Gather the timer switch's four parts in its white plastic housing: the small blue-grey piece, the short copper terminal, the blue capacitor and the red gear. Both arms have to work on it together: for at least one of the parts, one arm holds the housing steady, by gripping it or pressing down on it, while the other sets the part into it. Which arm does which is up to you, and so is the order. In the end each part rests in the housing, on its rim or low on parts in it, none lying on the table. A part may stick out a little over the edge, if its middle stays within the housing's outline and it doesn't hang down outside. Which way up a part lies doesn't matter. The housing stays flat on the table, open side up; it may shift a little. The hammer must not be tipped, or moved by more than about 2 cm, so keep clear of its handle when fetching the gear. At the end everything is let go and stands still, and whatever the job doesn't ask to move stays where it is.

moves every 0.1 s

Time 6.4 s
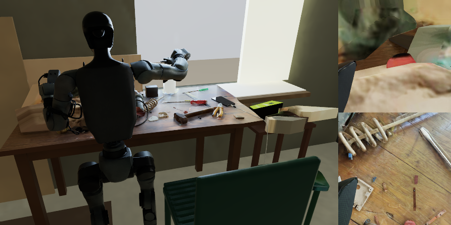C524 R499595572459584535569504573082e511566513 L368593538501527596600498499082e385608468

R500510497500498499460
R501520494499495498460
R500529492499491497460
R500532492500489497470
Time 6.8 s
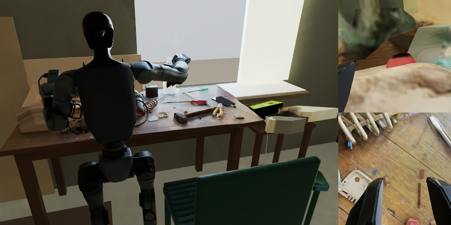C524 R500604569459587529564505576031e511569511 L368593538501527596600498499082e385608468

R500530493501491497482e504506492
R500530493501491497494e504504492
R500533491500490497500
R499535491499490497500
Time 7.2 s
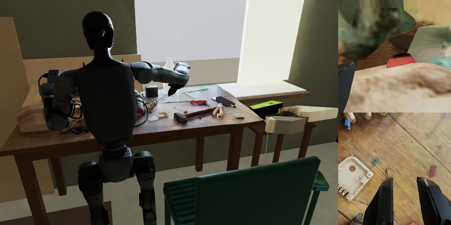C524 R500616565459588524556503583020e512572508 L368593538501527596600498499082e385608468

R500532491499491497500
R502527493499492497500
R504524493499494497500
R503520495499495497500
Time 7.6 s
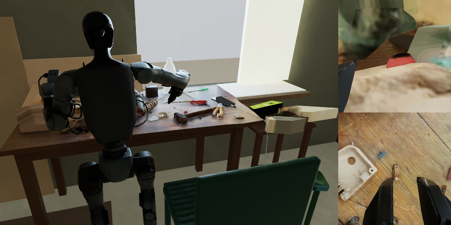C524 R500625563459589519548503588020e511576508 L368593538501527596600498499082e385608468

R502516495500495497500
R502510497500497498500
R502508498500497498500
R502508498
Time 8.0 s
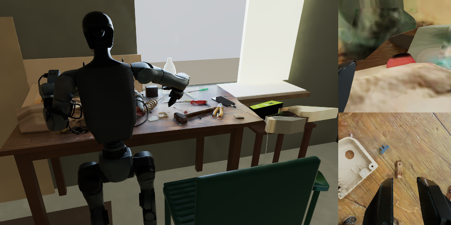C524 R500628562460590518545503589020e511577508 L368593538501527596600498499082e385608468

R501509497500498498500
R501508498500498498500
R501509497499497498500
R501509497
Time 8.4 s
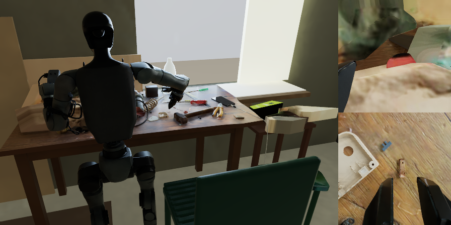C524 R500631561461590516543502590020e510578508 L368593538501527596600498499082e385608468

R501505498
R500502499
hold
hold
R497507502
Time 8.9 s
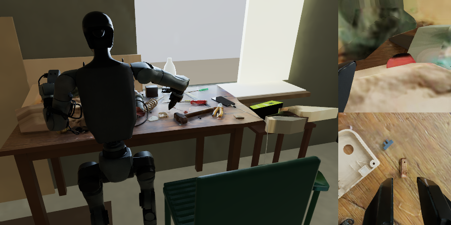C524 R500632561461591516543503590020e510579508 L368593538501527596600498499082e385608468

R493513504
R493515503
R497513501
R499508501
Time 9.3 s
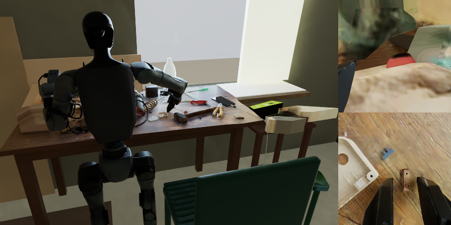C524 R498636562461591516543503590020e508581509 L368593538501527596600498499082e385608468

R500504501
R500502499500500500481
R500502499500500500481
R499502498499499500493
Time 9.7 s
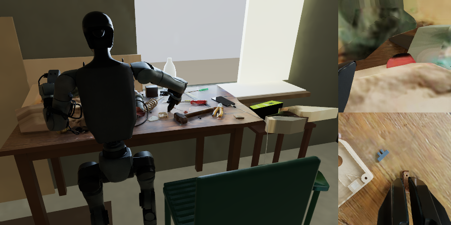C524 R498636563461591517543501590004e508581510 L368593538501527596600498499082e385608468

R500502498
R500502498
R500502498
R498491496499498500497
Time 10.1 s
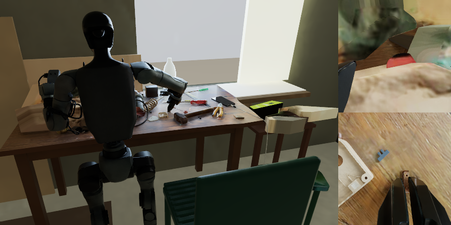C524 R498636562461591516542502591004e508581510 L368593538501527596600498499082e385608468

R496481495499496500497
R493479489501488500497
R490481488503482502497
R490487484503478502497
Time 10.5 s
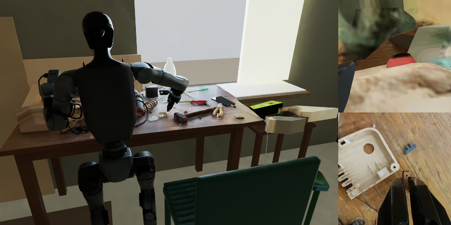C524 R497633556461592508528504596004e511579507 L368593538501527596600498499082e385608468

R490489486503479502497
R493491492503485501497
R493493494503487502497
R495495495503489501497e503491500
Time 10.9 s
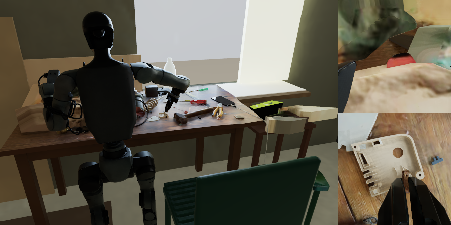C524 R494632551459591501509504600004e512578505 L368593538501527596600498499082e385608468

R497497494502489501497e503490500
R496498494502490501497
R495498496502493502497
R498497498502494501497
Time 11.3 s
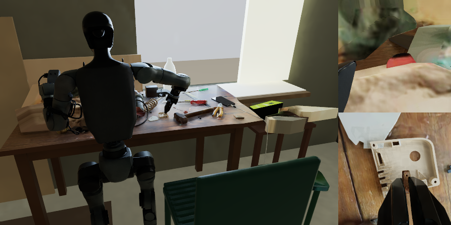C524 R493633548459591496498504600004e513576505 L368593538501527596600498499082e385608468

R497497497502493501497
R498498497502493501497
R499498499502496500497
R501497501
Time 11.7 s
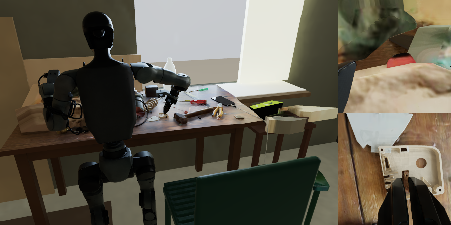C524 R492633547457590494491503600004e513576504 L368593538501527596600498499082e385608468

R501497502
R502497503
R502497504
R502497503
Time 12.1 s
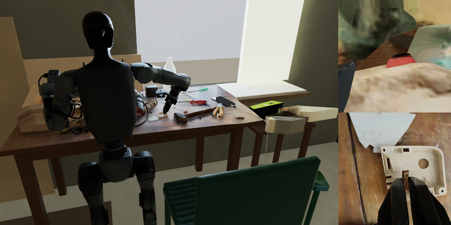C524 R492633546458590494491503600004e513576504 L368593538501527596600498499082e385608468

R502497503
R501498503
R500498502
R500498502
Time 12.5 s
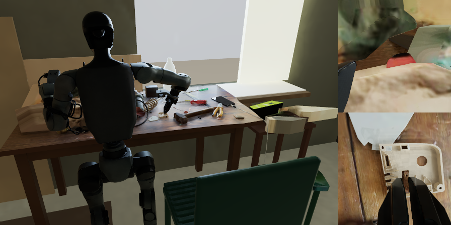C524 R492632547458591494491502600004e513575504 L368593538501527596600498499082e385608468

hold
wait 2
R499505500
R499510500
R498512500
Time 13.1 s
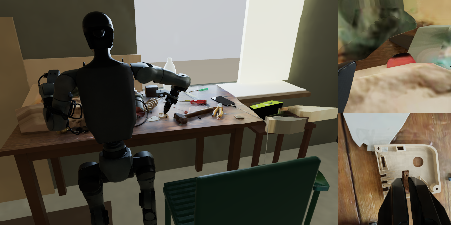C524 R492633548458591496492501600004e513576505 L368593538501527596600498499082e385608468

R499512498
R499508498
R499505498
R499503498499499501514
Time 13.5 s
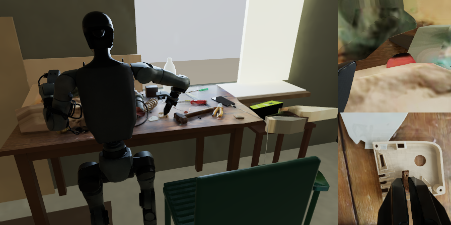C524 R493635548459591496492501600006e512577505 L368593538501527596600498499082e385608468

R498503498499499501508
R498503498
R499502498
hold
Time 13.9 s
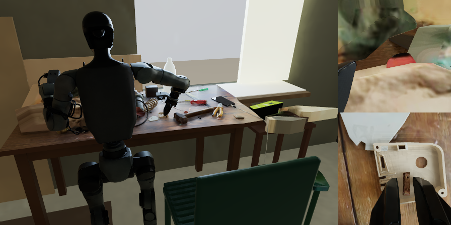C524 R492636548458591495491501600012e512578505 L368593538501527596600498499082e385608468

hold
hold
R500492500500501500500
R499483500
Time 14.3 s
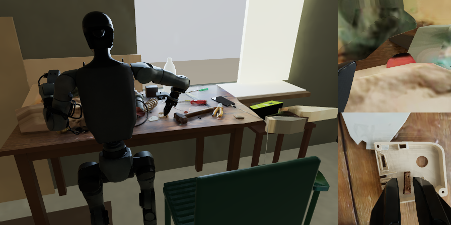C524 R492635547459591495491502600012e512577505 L368593538501527596600498499082e385608468

R498482503499509500507
R497485508500516500507
R498492509500522500500e505488497
R499495509500524499500e504489497
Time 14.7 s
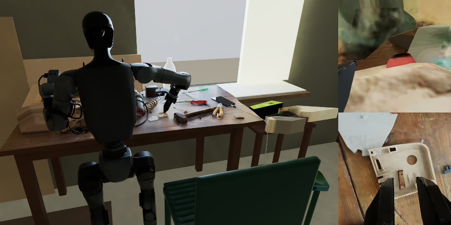C524 R492631549460591502509502600018e514574503 L368593538501527596600498499082e385608468

R499498508499524499500
R498501506498524500500
R500500508499524499500
R501498509499524499500
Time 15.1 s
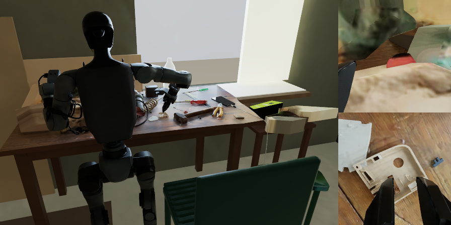C524 R492632551463592511536503593018e515572503 L368593538501527596600498499082e385608468

R500499508499524499500
R499499508499524499500
R499498508500524499500
R500498508500524499500
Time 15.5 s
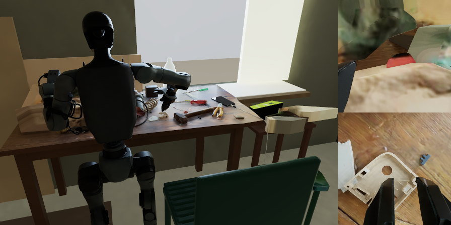C524 R492632554469593520560503580018e514574504 L368593538501527596600498499082e385608468

R500498508499524499500
R500498508499524499500
R501499507499524498500
R502499506499524498500
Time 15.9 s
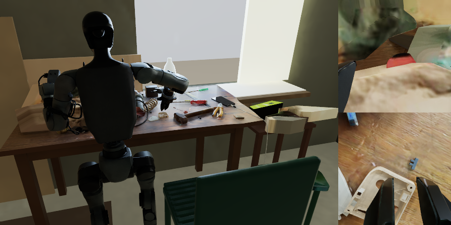C524 R491632557477594526580503560019e511579506 L368593538501527596600498499082e385608468

R502498506499523498500
R502498506499522499500
R503498505499518499500
R504498503499515499500
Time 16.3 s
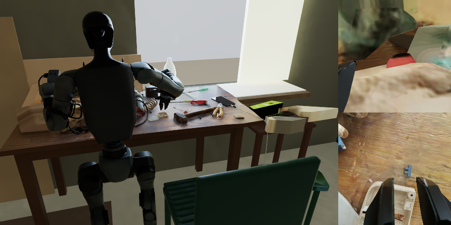C524 R491632559485594530592502539019e507585508 L368593538501527596600498499082e385608468

R504498502500509498500
R502498501500504499500
R502498501
R500498501
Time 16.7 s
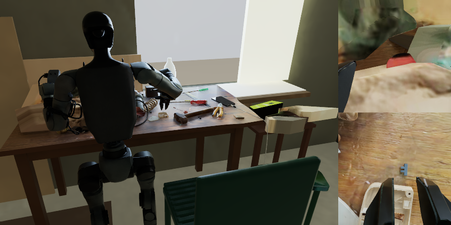C524 R492632559488595530594502534019e505586509 L368593538501527596600498499082e385608468

R500498501
R500498501
R500498501
R500498501
hold
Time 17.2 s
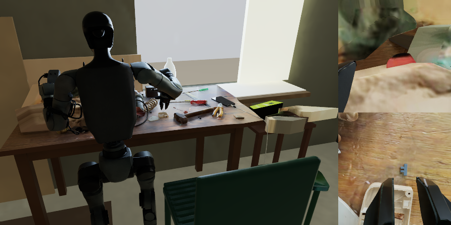C524 R492632559488595530594501534019e505586509 L368593538501527596600498499082e385608468

hold
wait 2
R499507502
R498514504
R498517504
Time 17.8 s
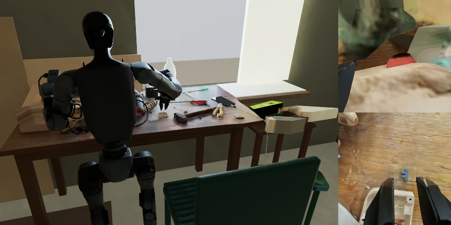C524 R491634560487594531594502534019e505587509 L368593538501527596600498499082e385608468

R499516502
R499510501
R499506500
R499503499500500500482
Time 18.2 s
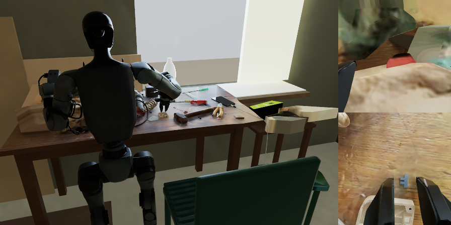C524 R491636561488594531594501534013e504587509 L368593538501527596600498499082e385608468

R499503499500500500482
R499502499500500500493
R499502499
R500502499
R500502498
R499493498499497500496
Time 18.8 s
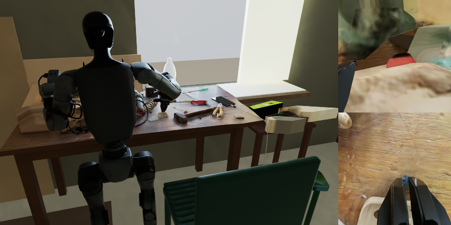C524 R491636561487594531594501534005e504587509 L368593538501527596600498499082e385608468

R499484498499495500496
R498483495499488500496
R495487493500482501496e517474497
R494493491500478501496e518472495
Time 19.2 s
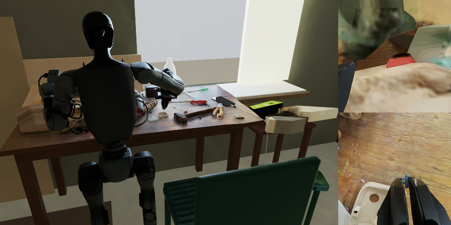C524 R492631560485594530588499547005e508581509 L368593538501527596600498499082e385608468

R492497489499477502496
R490499488499477502496
R493499489499477501496
R496499491500477500496
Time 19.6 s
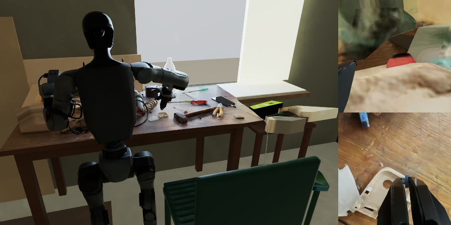C524 R489631556476594524575502567005e512575507 L368593538501527596600498499082e385608468

R498499491500477500496
R499500491501477500496
R499500491501477500496
R499501492501477500496
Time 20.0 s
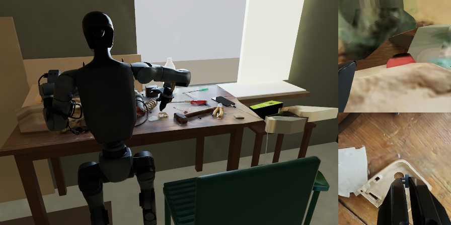C524 R488631552469594515551503586005e514571505 L368593538501527596600498499082e385608468

R500501492501479499496
R502501495501486499496
R502501495500487499496
R502501495500486499496
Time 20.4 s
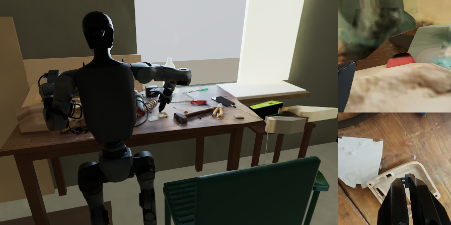C524 R487632549466594509532503595005e515570505 L368593538501527596600498499082e385608468

R503501496500487499496
R503500497501489499496
R504501497501491499496
R503500499501494499496
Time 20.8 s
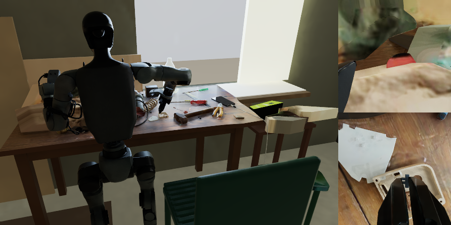C524 R486632548465594505519502598005e515570504 L368593538501527596600498499082e385608468

R504500500
R505499501
R504499502
R504499502
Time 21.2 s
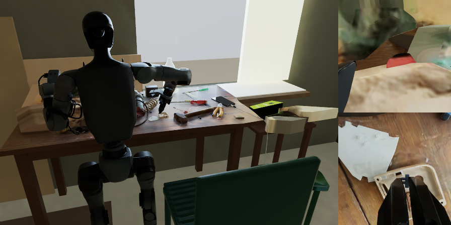C524 R486632547465594504517502599005e515570504 L368593538501527596600498499082e385608468

R504499502
R503499501
R502499501
hold
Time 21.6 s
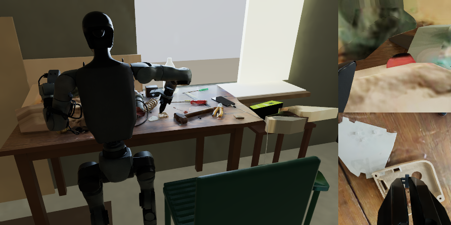C524 R487632548466594504517502598005e515569504 L368593538501527596600498499082e385608468

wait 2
R500505500
R500511500
R500513500
R500511499
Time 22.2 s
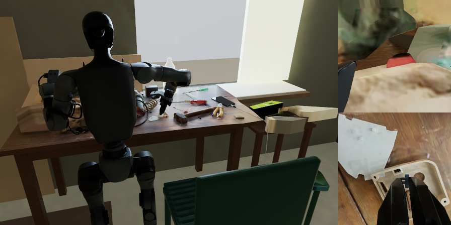C524 R488635547466594504518502598005e514571505 L368593538501527596600498499082e385608468

R500506500
R498503500
R498502499500500500514
R498502499500500500508
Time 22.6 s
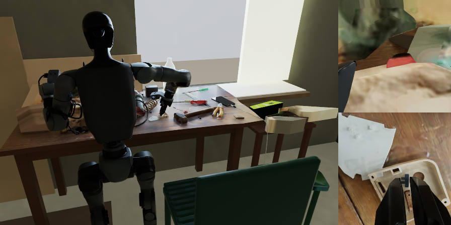C524 R488636548466594505518502598010e514572505 L368593538501527596600498499082e385608468

R498502499
R498502499
R499501499
hold
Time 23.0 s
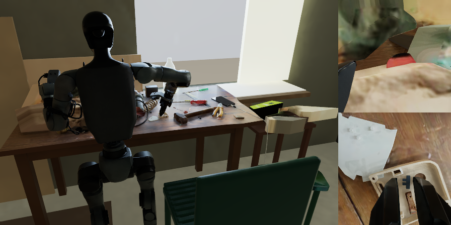C524 R487636547466594504518502598013e514572505 L368593538501527596600498499082e385608468

hold
R499492500
R499484500
R496483503501506502500
R492486506501513504500
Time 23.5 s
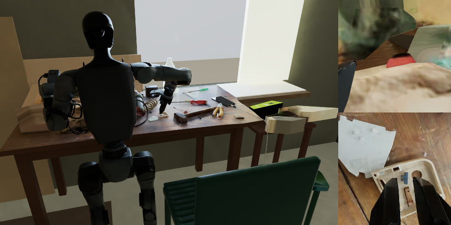C524 R487632548467594506521501598013e515570504 L368593538501527596600498499082e385608468

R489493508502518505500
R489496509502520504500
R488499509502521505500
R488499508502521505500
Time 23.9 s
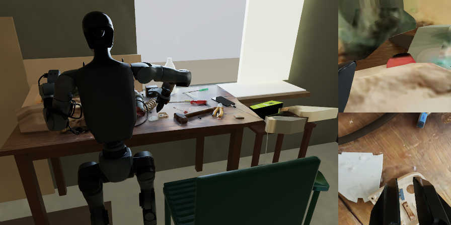C524 R483632551465592516542500591013e514572504 L368593538501527596600498499082e385608468

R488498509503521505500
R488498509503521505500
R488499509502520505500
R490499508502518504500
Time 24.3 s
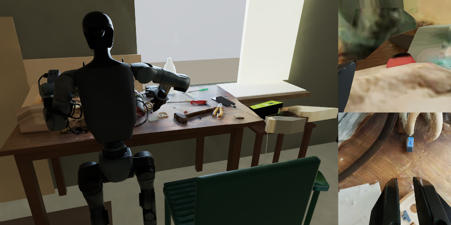C524 R479632553466590528563500578013e513577504 L368593538501527596600498499082e385608468

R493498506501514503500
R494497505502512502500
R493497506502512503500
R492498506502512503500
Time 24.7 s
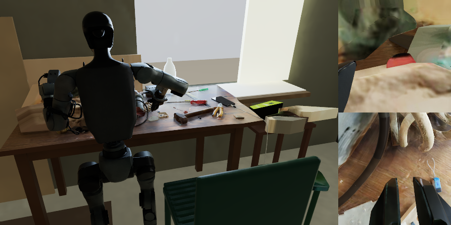C524 R477633555469588534574500567013e511582504 L368593538501527596600498499082e385608468

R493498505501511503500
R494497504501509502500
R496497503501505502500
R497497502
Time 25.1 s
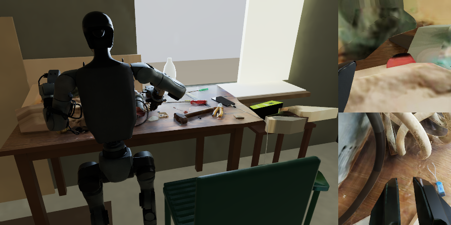C524 R476633556471588538580501560013e509585504 L368593538501527596600498499082e385608468

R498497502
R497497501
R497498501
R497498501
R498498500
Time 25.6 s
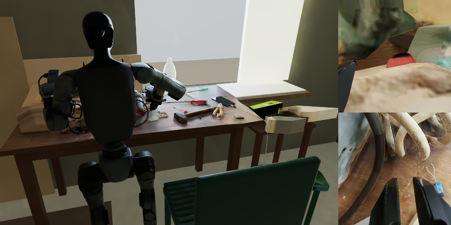C524 R476632556471588538581501559013e509585504 L368593538501527596600498499082e385608468

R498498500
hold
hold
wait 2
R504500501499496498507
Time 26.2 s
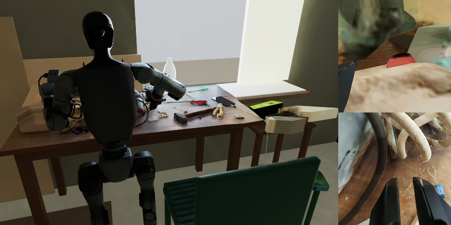C524 R475632557470587538580502560014e509584504 L368593538501527596600498499082e385608468

R508501501497493497507
R515502502495487495500
R519503502495485493500
R517503502496487494500
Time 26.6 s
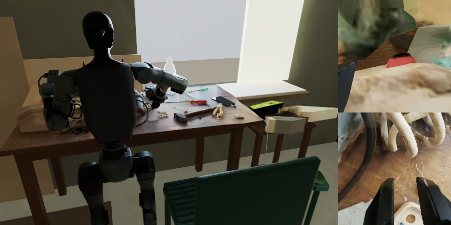C524 R479631558468590530571501571019e511578507 L368593538501527596600498499082e385608468

R514504500496489495500
R513503501496491496500
R514502502497491495500
R514502502497492495500
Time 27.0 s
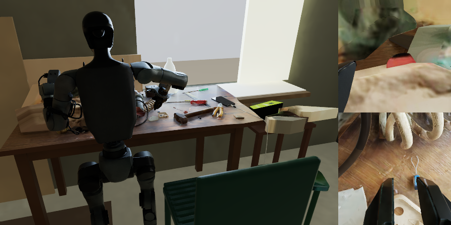C524 R482631558468592522562503578019e511575509 L368593538501527596600498499082e385608468

R512502501498494495500
R513502501499494496500
R513501501498494496500
R512500503499495496500
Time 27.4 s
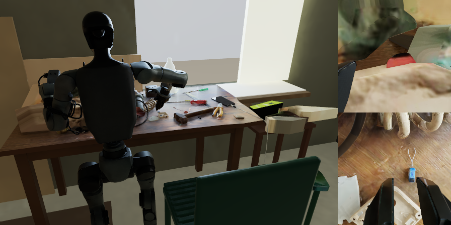C524 R484632558468593518556503583019e511573510 L368593538501527596600498499082e385608468

R509500502499497496500
R508501501500499497500
R507500502
R506500502
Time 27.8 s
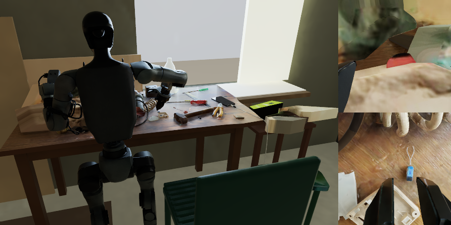C524 R485632558469594516554503584019e511573511 L368593538501527596600498499082e385608468

R506500502
R504500501
R503500501
hold
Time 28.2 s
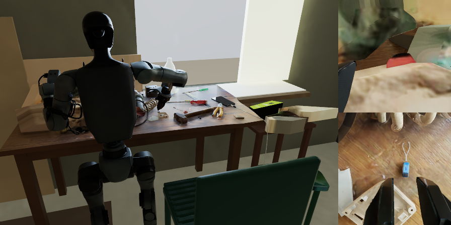C524 R486632558471594517554502584019e511573511 L368593538501527596600498499082e385608468

hold
hold
hold
R498505502
R496511503
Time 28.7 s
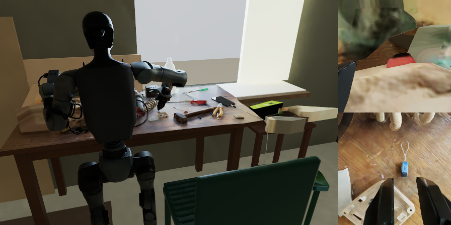C524 R486633559471594517554502584019e510573511 L368593538501527596600498499082e385608468

R496514503
R496513501
R498508501
R498504500
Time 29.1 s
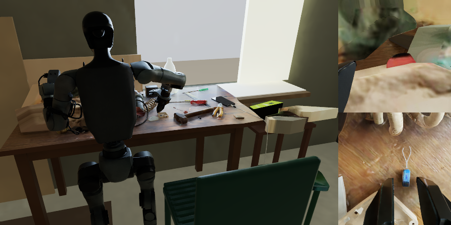C524 R485636559471594516554502584019e509576512 L368593538501527596600498499082e385608468

R498502500500500500481
R498501500500500501481
R498501499500500501493
R498501499
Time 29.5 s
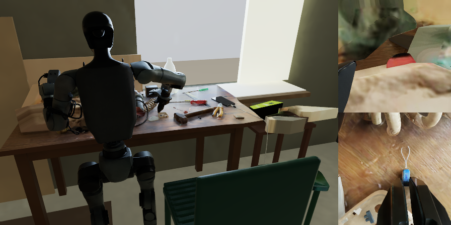C524 R485636559471594517554502584005e509576512 L368593538501527596600498499082e385608468

R498501499
R498501499
R498492498500501501496
R498482498500503501496
R500481494501510501496
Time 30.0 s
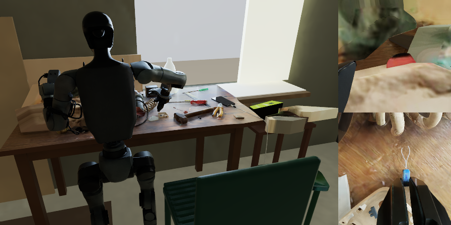C524 R485634559472594518556502583005e510575511 L368593538501527596600498499082e385608468

R502484491503516502496
R503490488503519503496
R503489490505520503496
R502491491505521503496
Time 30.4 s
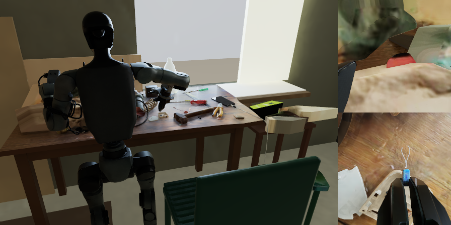C524 R487632553475593526573501568005e513576505 L368593538501527596600498499082e385608468

R501492490505521504496
R502493491505520503496
R504495491505518503496
R503496494504513502496
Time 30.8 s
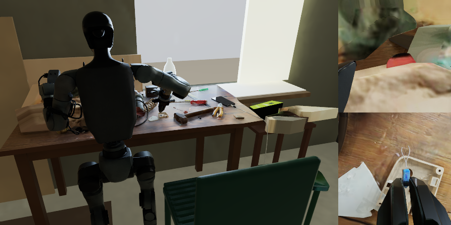C524 R488632549479591536587501549005e513582497 L368593538501527596600498499082e385608468

R503497495503511501496
R502498495502510501496
R502500492501510501496e500505488
R502500493502508501496e503499490
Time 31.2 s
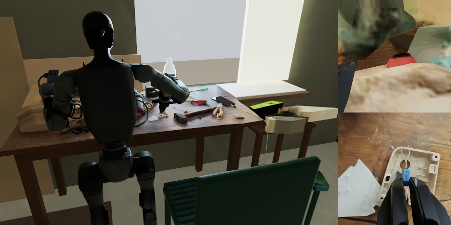C524 R489632547483590540593501537005e512586493 L368593538501527596600498499082e385608468

R500500494502507501496
R499500495502507502496
R498500497501505502496
R499500497
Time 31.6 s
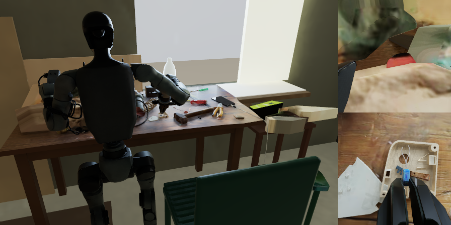C524 R490632546486589544596501529005e512587491 L368593538501527596600498499082e385608468

R499500498
R499500498
R498500498
R499500498
R498500498
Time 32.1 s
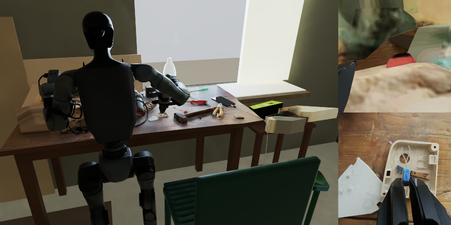C524 R490632546485589544596501529005e512587490 L368593538501527596600498499082e385608468

hold
hold
hold
hold
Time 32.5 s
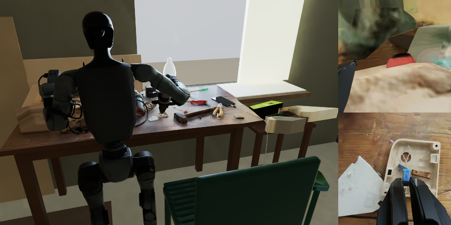C524 R489632545485589543596502530005e512587490 L368593538501527596600498499082e385608468

R500506500 L511499504499504501460
R500512499 L523497509498507503460
R501512499 L535496514496511504460
R502507500 L540496515496513505460
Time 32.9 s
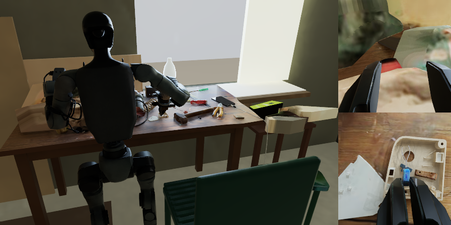C524 R489634545485589543596502530005e512587490 L375592541508529595600501491030e384607472

R501503500 L541497514495514505463
R501502500500500499514 L543498514495514505478
R501502500500500499507 L543499514494514505500
Re503495501 L544500513494514505500e489487523
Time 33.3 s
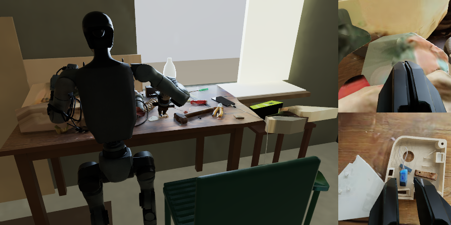C524 R489634545485589544595502530013e512587490 L389589547520534592597507476000e381605481

Re503495501 L530502507495510504500
L533503505495512503500
R499501499 L536502507495513503500
L540501509495514505500
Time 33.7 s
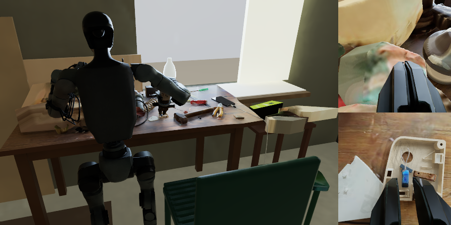C524 R489635545485589544596501530012e513586490 L401589550530539587592511463000e378601487

R500493499 L542504507495515506500
R500487499 L543506505495515506500
R501483500 L539505504496514506500
R514487506500499500522 L540507502495514506500
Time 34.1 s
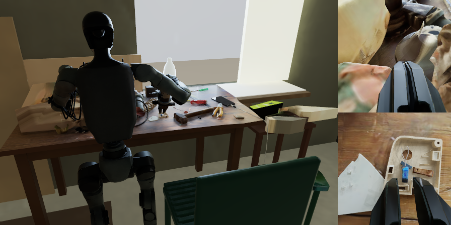C524 R489632545485589543595502530017e514584490 L415590552541545579584516448000e379596495

R527491510500498499522 L541508501496515507500
R533494513500499499512 L538507500496514506500
R537496515501500499500 L535507500497513506500
R539498516500499499500 L534507500498512506500e503485516
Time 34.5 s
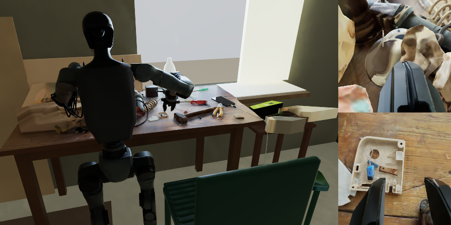C524 R499630548483590541595503532033e517578491 L428593552550552569572519433000e382593501

R542501515 L533507500498511507500e502483516
R543502514499498498500 L537509496498513507500
R544501515 L539511494497514507500
R541500514500498497500 L535510494498513507500
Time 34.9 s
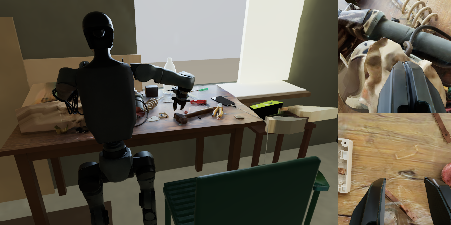C524 R512631553482590539594504533033e517573495 L441597550556559558558522422000e385588506

R535501510499499497500 L533510496499512507500
R529501506499499497500 L534511495500513508500e513483515
R525501504499500497500 L531509496500511507500e512483514
R517500502500500497500 L531511494500512507500
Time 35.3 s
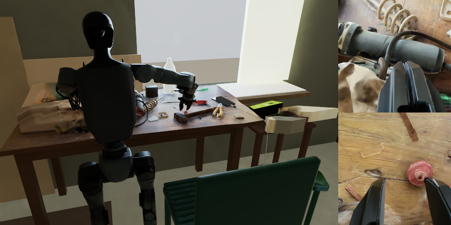C524 R520632555482591538594504534033e517572498 L452601547557565549543527414000e390584511

R511498502500500497500 L536513490498513507500
R506497501 L532509493500512506500
R506497501 L531509496501511507500
R505497502 L532510496501512507500
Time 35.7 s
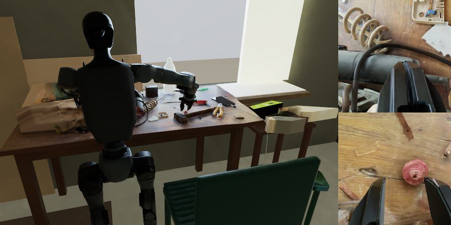C524 R521632555483591538594504534033e516572499 L464607543559572537526527407000e397580514

R505497502 L532508496501511507500
R504497501 L529513499501509506500
R503498501 L531516499501508505500
R502499501 L534519500501509505500
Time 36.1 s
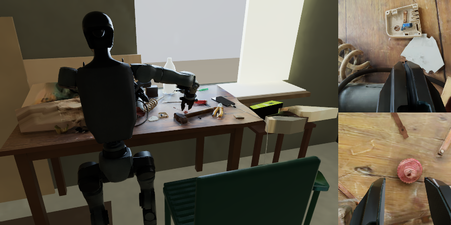C524 R522631556484591538594502534033e516572499 L476613539558577528510527404000e407578516

L522510503502505503500
L517512507502502502500
L516514506502501501500
L518516505
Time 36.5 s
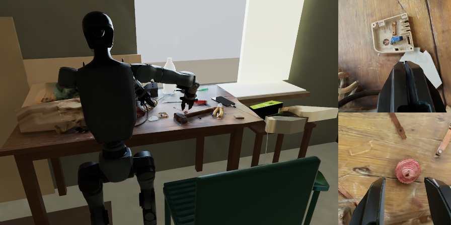C524 R522631556485591538594502534033e516572499 L482619539556579525505527404000e415578514

L514513506502501500500
L512510506
L508504505
L507503504
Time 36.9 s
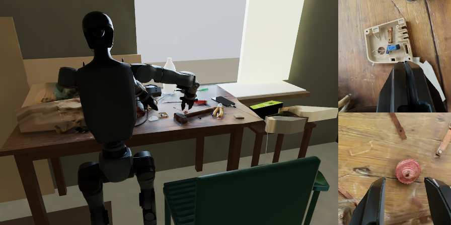C524 R522631556484591538594502534033e516572499 L486624539556579525504527404000e419579513

L506503504
L507504504
L506504504
L507503503
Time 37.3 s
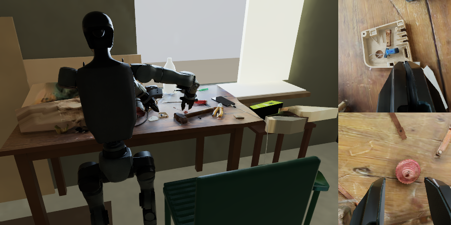C524 R522631556484591538594502534033e516572499 L487626539556579525504527404000e421580512

L507503503
L506502503
L504500503
L502498503
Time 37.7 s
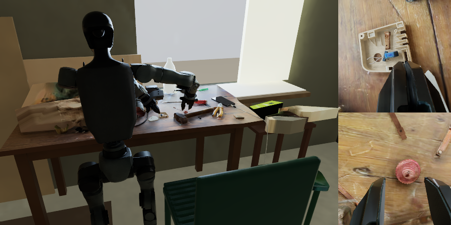C524 R522631556484591538594502534033e516572499 L488628540556579525505528404000e423581511

L503496501
L503496501
L503496501
L503496501
L502497502
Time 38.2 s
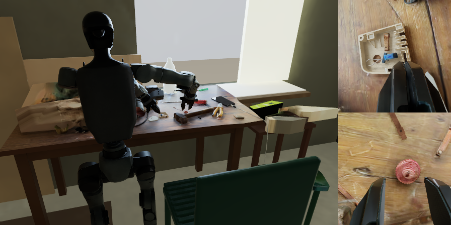C524 R522631556484591538594502534033e516572499 L489628540556579525504528404000e423581510

L501497502
L501498501
L501498501
hold
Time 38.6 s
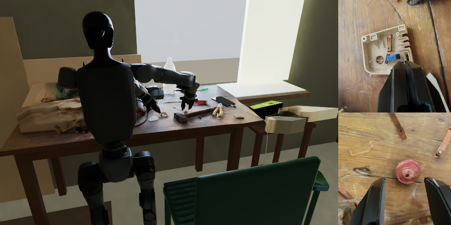C524 R522631556484591538594502534033e516572499 L489627540557578526505529404000e423581510

hold
hold
hold
R500503501 L502508499
R500507503 L504515498
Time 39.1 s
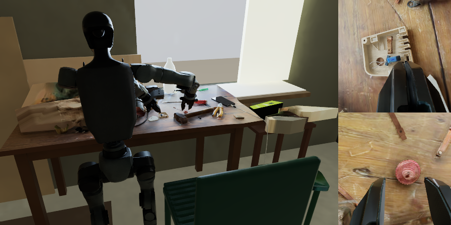C524 R522632556484591538594502534033e516572499 L490628540557578526505528404000e424581510

R501510504 L504518499
R502511504 L500517501
R503510502 L498514502
R502510500 L498512501
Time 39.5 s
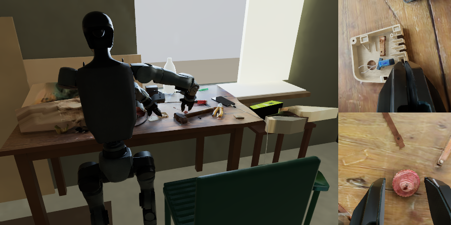C524 R522635558484591539594502534033e515575502 L490633540557578526505529404000e426583508

R502507498 L499508500
R500503499 L498506500
R500501500500499500467 L496506500
R499501500500499500467 L496506499
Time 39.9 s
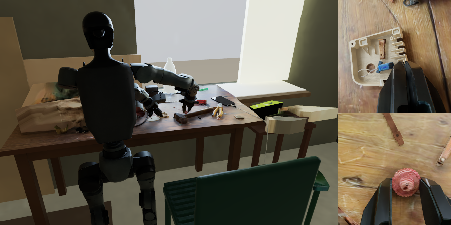C524 R523636558484591538594502534022e514575502 L491633541558577526505529404000e427583507

R500501500500500500479 L495506499
R499500500500500500479 L495506499
R499500499500500500479 L495505499
R499498500 L495505499
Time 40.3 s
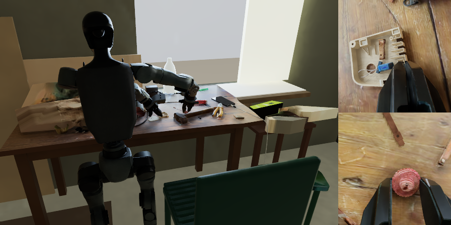C524 R523636558485591538594501535022e515575502 L491633540558577527504530405000e427583507

R500495501 L495505499
R501490502 L496505500
R501486503 L497504500
R494482503499497501490 L497504500
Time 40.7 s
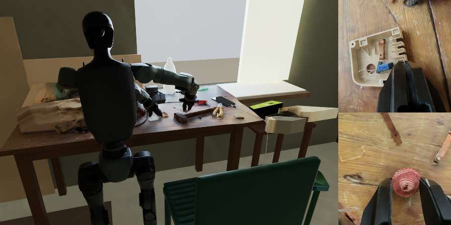C524 R523633558485592537594501535022e515574502 L491633541559576527504530405000e427583507

R488481501497494503490 L497503499
R480486497494489504490 L497503499
R474493494492485504490 L497504499
R471498492490483504490 L496504500
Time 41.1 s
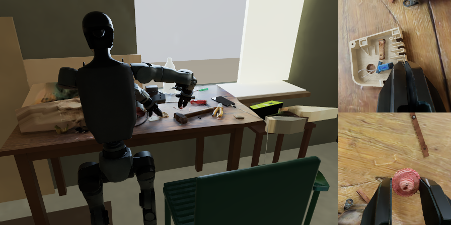C524 R515629558475592529588509547022e515571504 L491633541559576527504530405000e427583507

R473499491490483503490 L496504500
R474500490489483503490 L497504499
R475501489489482503490 L497504500
R475502490489482503490 L497504499
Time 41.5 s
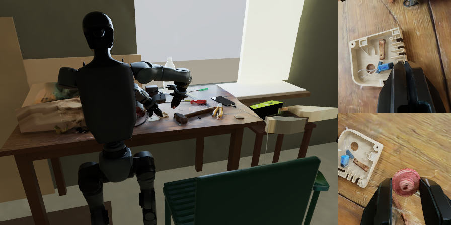C524 R504628555465593511575520563022e513570508 L491633541559576527505530405000e427583507

R477505489490484503490 L497503499
R484504492492489502490 L497503499
R488504493494491502490 L496504499
R489503496495492502490 L496504499
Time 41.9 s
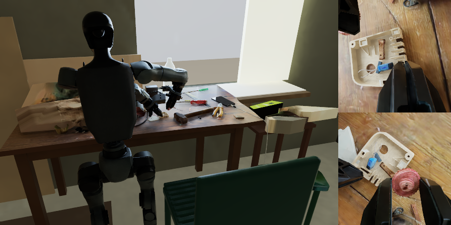C524 R498630553461592497564529571022e510572512 L491633540559576527505530405000e427583507

R489503496496492501490 L496504500
R491502498497493501490 L496504500
R493502498497495501490 L496504500
R492501499497495501490 L497503499
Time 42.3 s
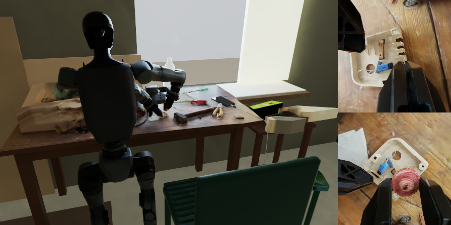C524 R494630552460591491558533574022e509573513 L491633540559576527505530405000e427583507

R493502498497495501490 L497503499
R492502498498495501490 L496504500
R494501499499496501490 L496504500
R497500500 L496504500
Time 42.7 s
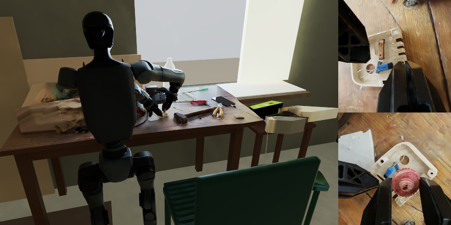C524 R492631551460590486554536576022e508573514 L491633540559576527505530405000e427583507

R498499501e499495503 L497504500
R498499502e499495503 L497503500
R498499501 L497503499
L496503499
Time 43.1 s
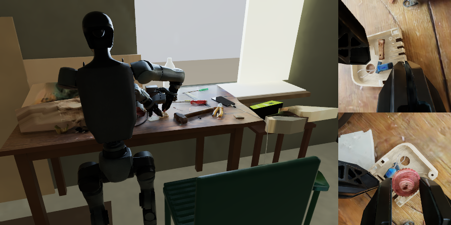C524 R492631551460591486553535577022e508572515 L491633540559576527505530405000e427583507

L496504500
L496504500
L496504500
L496503500
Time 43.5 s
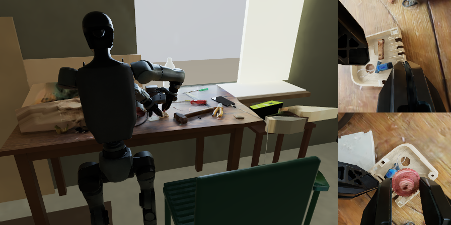C524 R492631551460591486553536577022e508572515 L491633540559576527504530405000e427583507

L496503500
R498503501 L496504500
R496507500 L496504500
R496509500 L496504500
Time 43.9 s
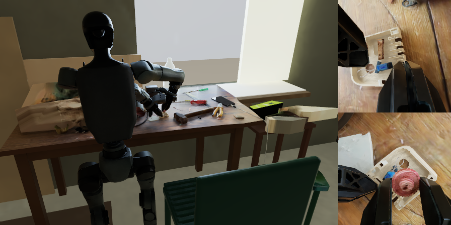C524 R491632552460591487553535577022e507573515 L491633540559576527504530405000e427583507

R497509499 L496504500
R499507499 L496504500
R500504499 L496504500
R500502498499500500514 L496504500
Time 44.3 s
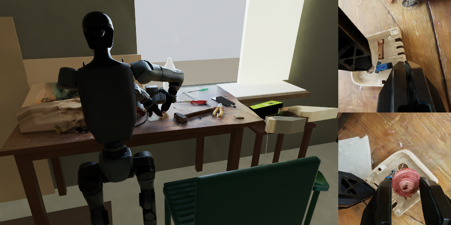C524 R491633552460590487553535577022e507574515 L491633540559576527504530405000e427583507

R500502499499500500510 L496503500
R500502499499500500508 L496503500
R500502499 L496504500
L496504500
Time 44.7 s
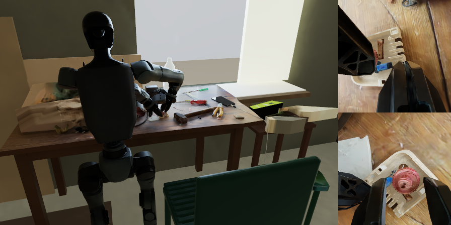C524 R491634551459590486553536576031e507574516 L491633540559576527504530405000e427583507

L496504501
L497503500
L497503500
R503493500 L497503500
R506487501 L497503500
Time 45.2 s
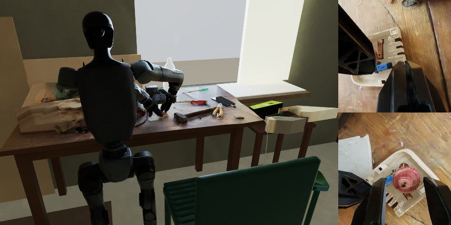C524 R491633551459590486553536576031e507573515 L491633540559576526504530405000e427583507

R510477505504501500529 L497503500
R512471508508502500529 L497503500
R512470511514504502517 L499502500
R508473512517505503500 L501500500
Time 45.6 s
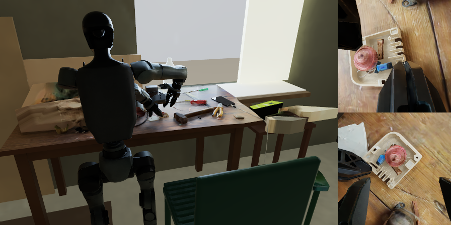C524 R498625553462592495557528578059e511567512 L492633540558577527504530405000e427583507

R506474514520505504500e514475479 L501498499
R504472516522505504500e511473480 L502496499
R504473515521505504500 L502491499
R501475515520505505500 L502486500
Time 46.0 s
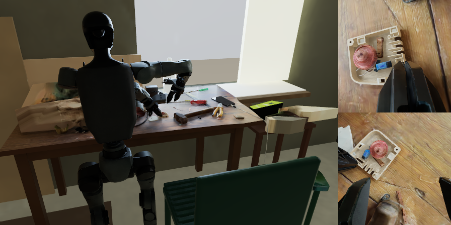C524 R502619555461591517562512578059e515559505 L490633540555579527504529404000e427582507

R499475517518503504500 L499473499500500499540
R498479515515503504500 L496462499500501498540
R497485512510501503500 L498468497499501497530
R497490508506501503500 L496470494499502497511
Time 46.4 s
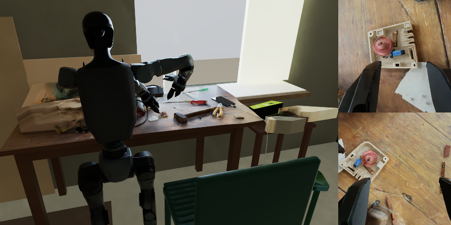C524 R502614558459587529563503577059e516554502 L487625541554580527504529404039e422578512

R497493506503500502500 L493471495499501497500
R499495504 L489469498500501497500
R500495503 L494472494500502496500
R502497502 L495476496500502496500
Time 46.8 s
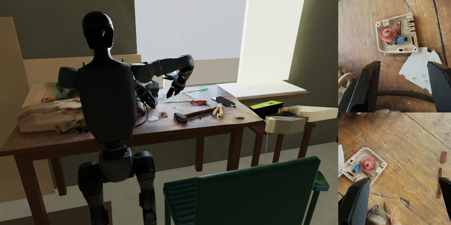C524 R502613559459586531563503578059e516554502 L482618541554580526504528404040e416576515

R501498502 L500482497501501497500
R501498502 L501483498501501497500
L501483499501501497500
L502482498500501496500
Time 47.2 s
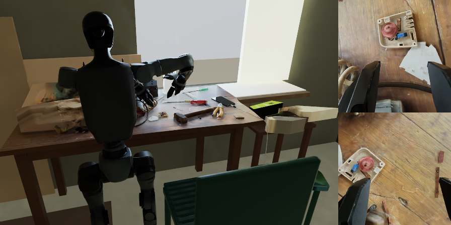C524 R502613559459585532564502577059e516554502 L480615540554580526504528404040e414575516

L501484500501501496500
L501484500501501496500
L500483500501501497500
L501484500501501497500
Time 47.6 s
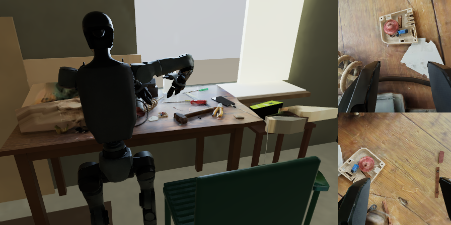C524 R502613559459585532564502577059e516554502 L478613540554580526504528404040e412574516

L503486500501501497500
L505489500501500496500
L506490500501500496500
L506490501501500496500
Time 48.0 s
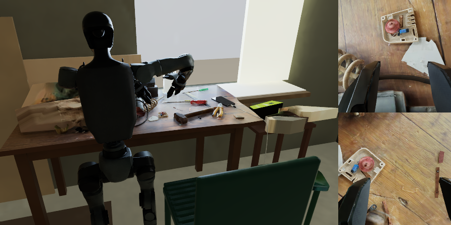C524 R502613559459585532564502577059e516554502 L477612540554580526504528404040e411574516

L506491500500501497500
L505492500
L503495500
L501498500
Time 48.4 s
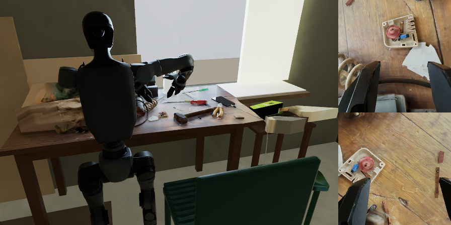C524 R502613559459585532564502577059e516554502 L479610540556579526504528404040e412573517

hold
hold
hold
hold
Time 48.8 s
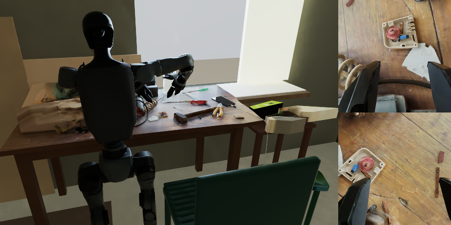C524 R502613559459585532564502577059e516554502 L479610540557578525504528404040e412573517

hold
hold
hold
hold
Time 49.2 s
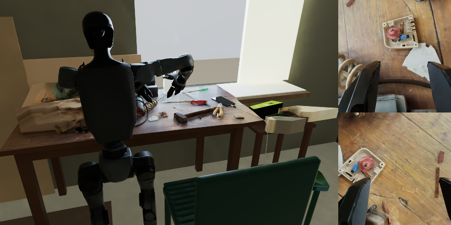C524 R502613559459585532564502577059e516554502 L479610540556578526504528404040e412573517

hold
hold
hold
hold
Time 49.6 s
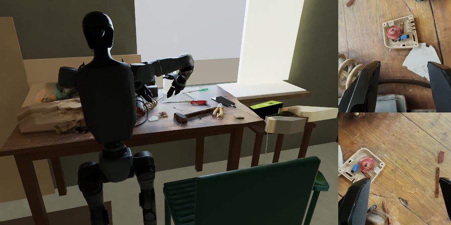C524 R502613559459585532564502577059e516554502 L479610540556578526504528404040e411573517

done
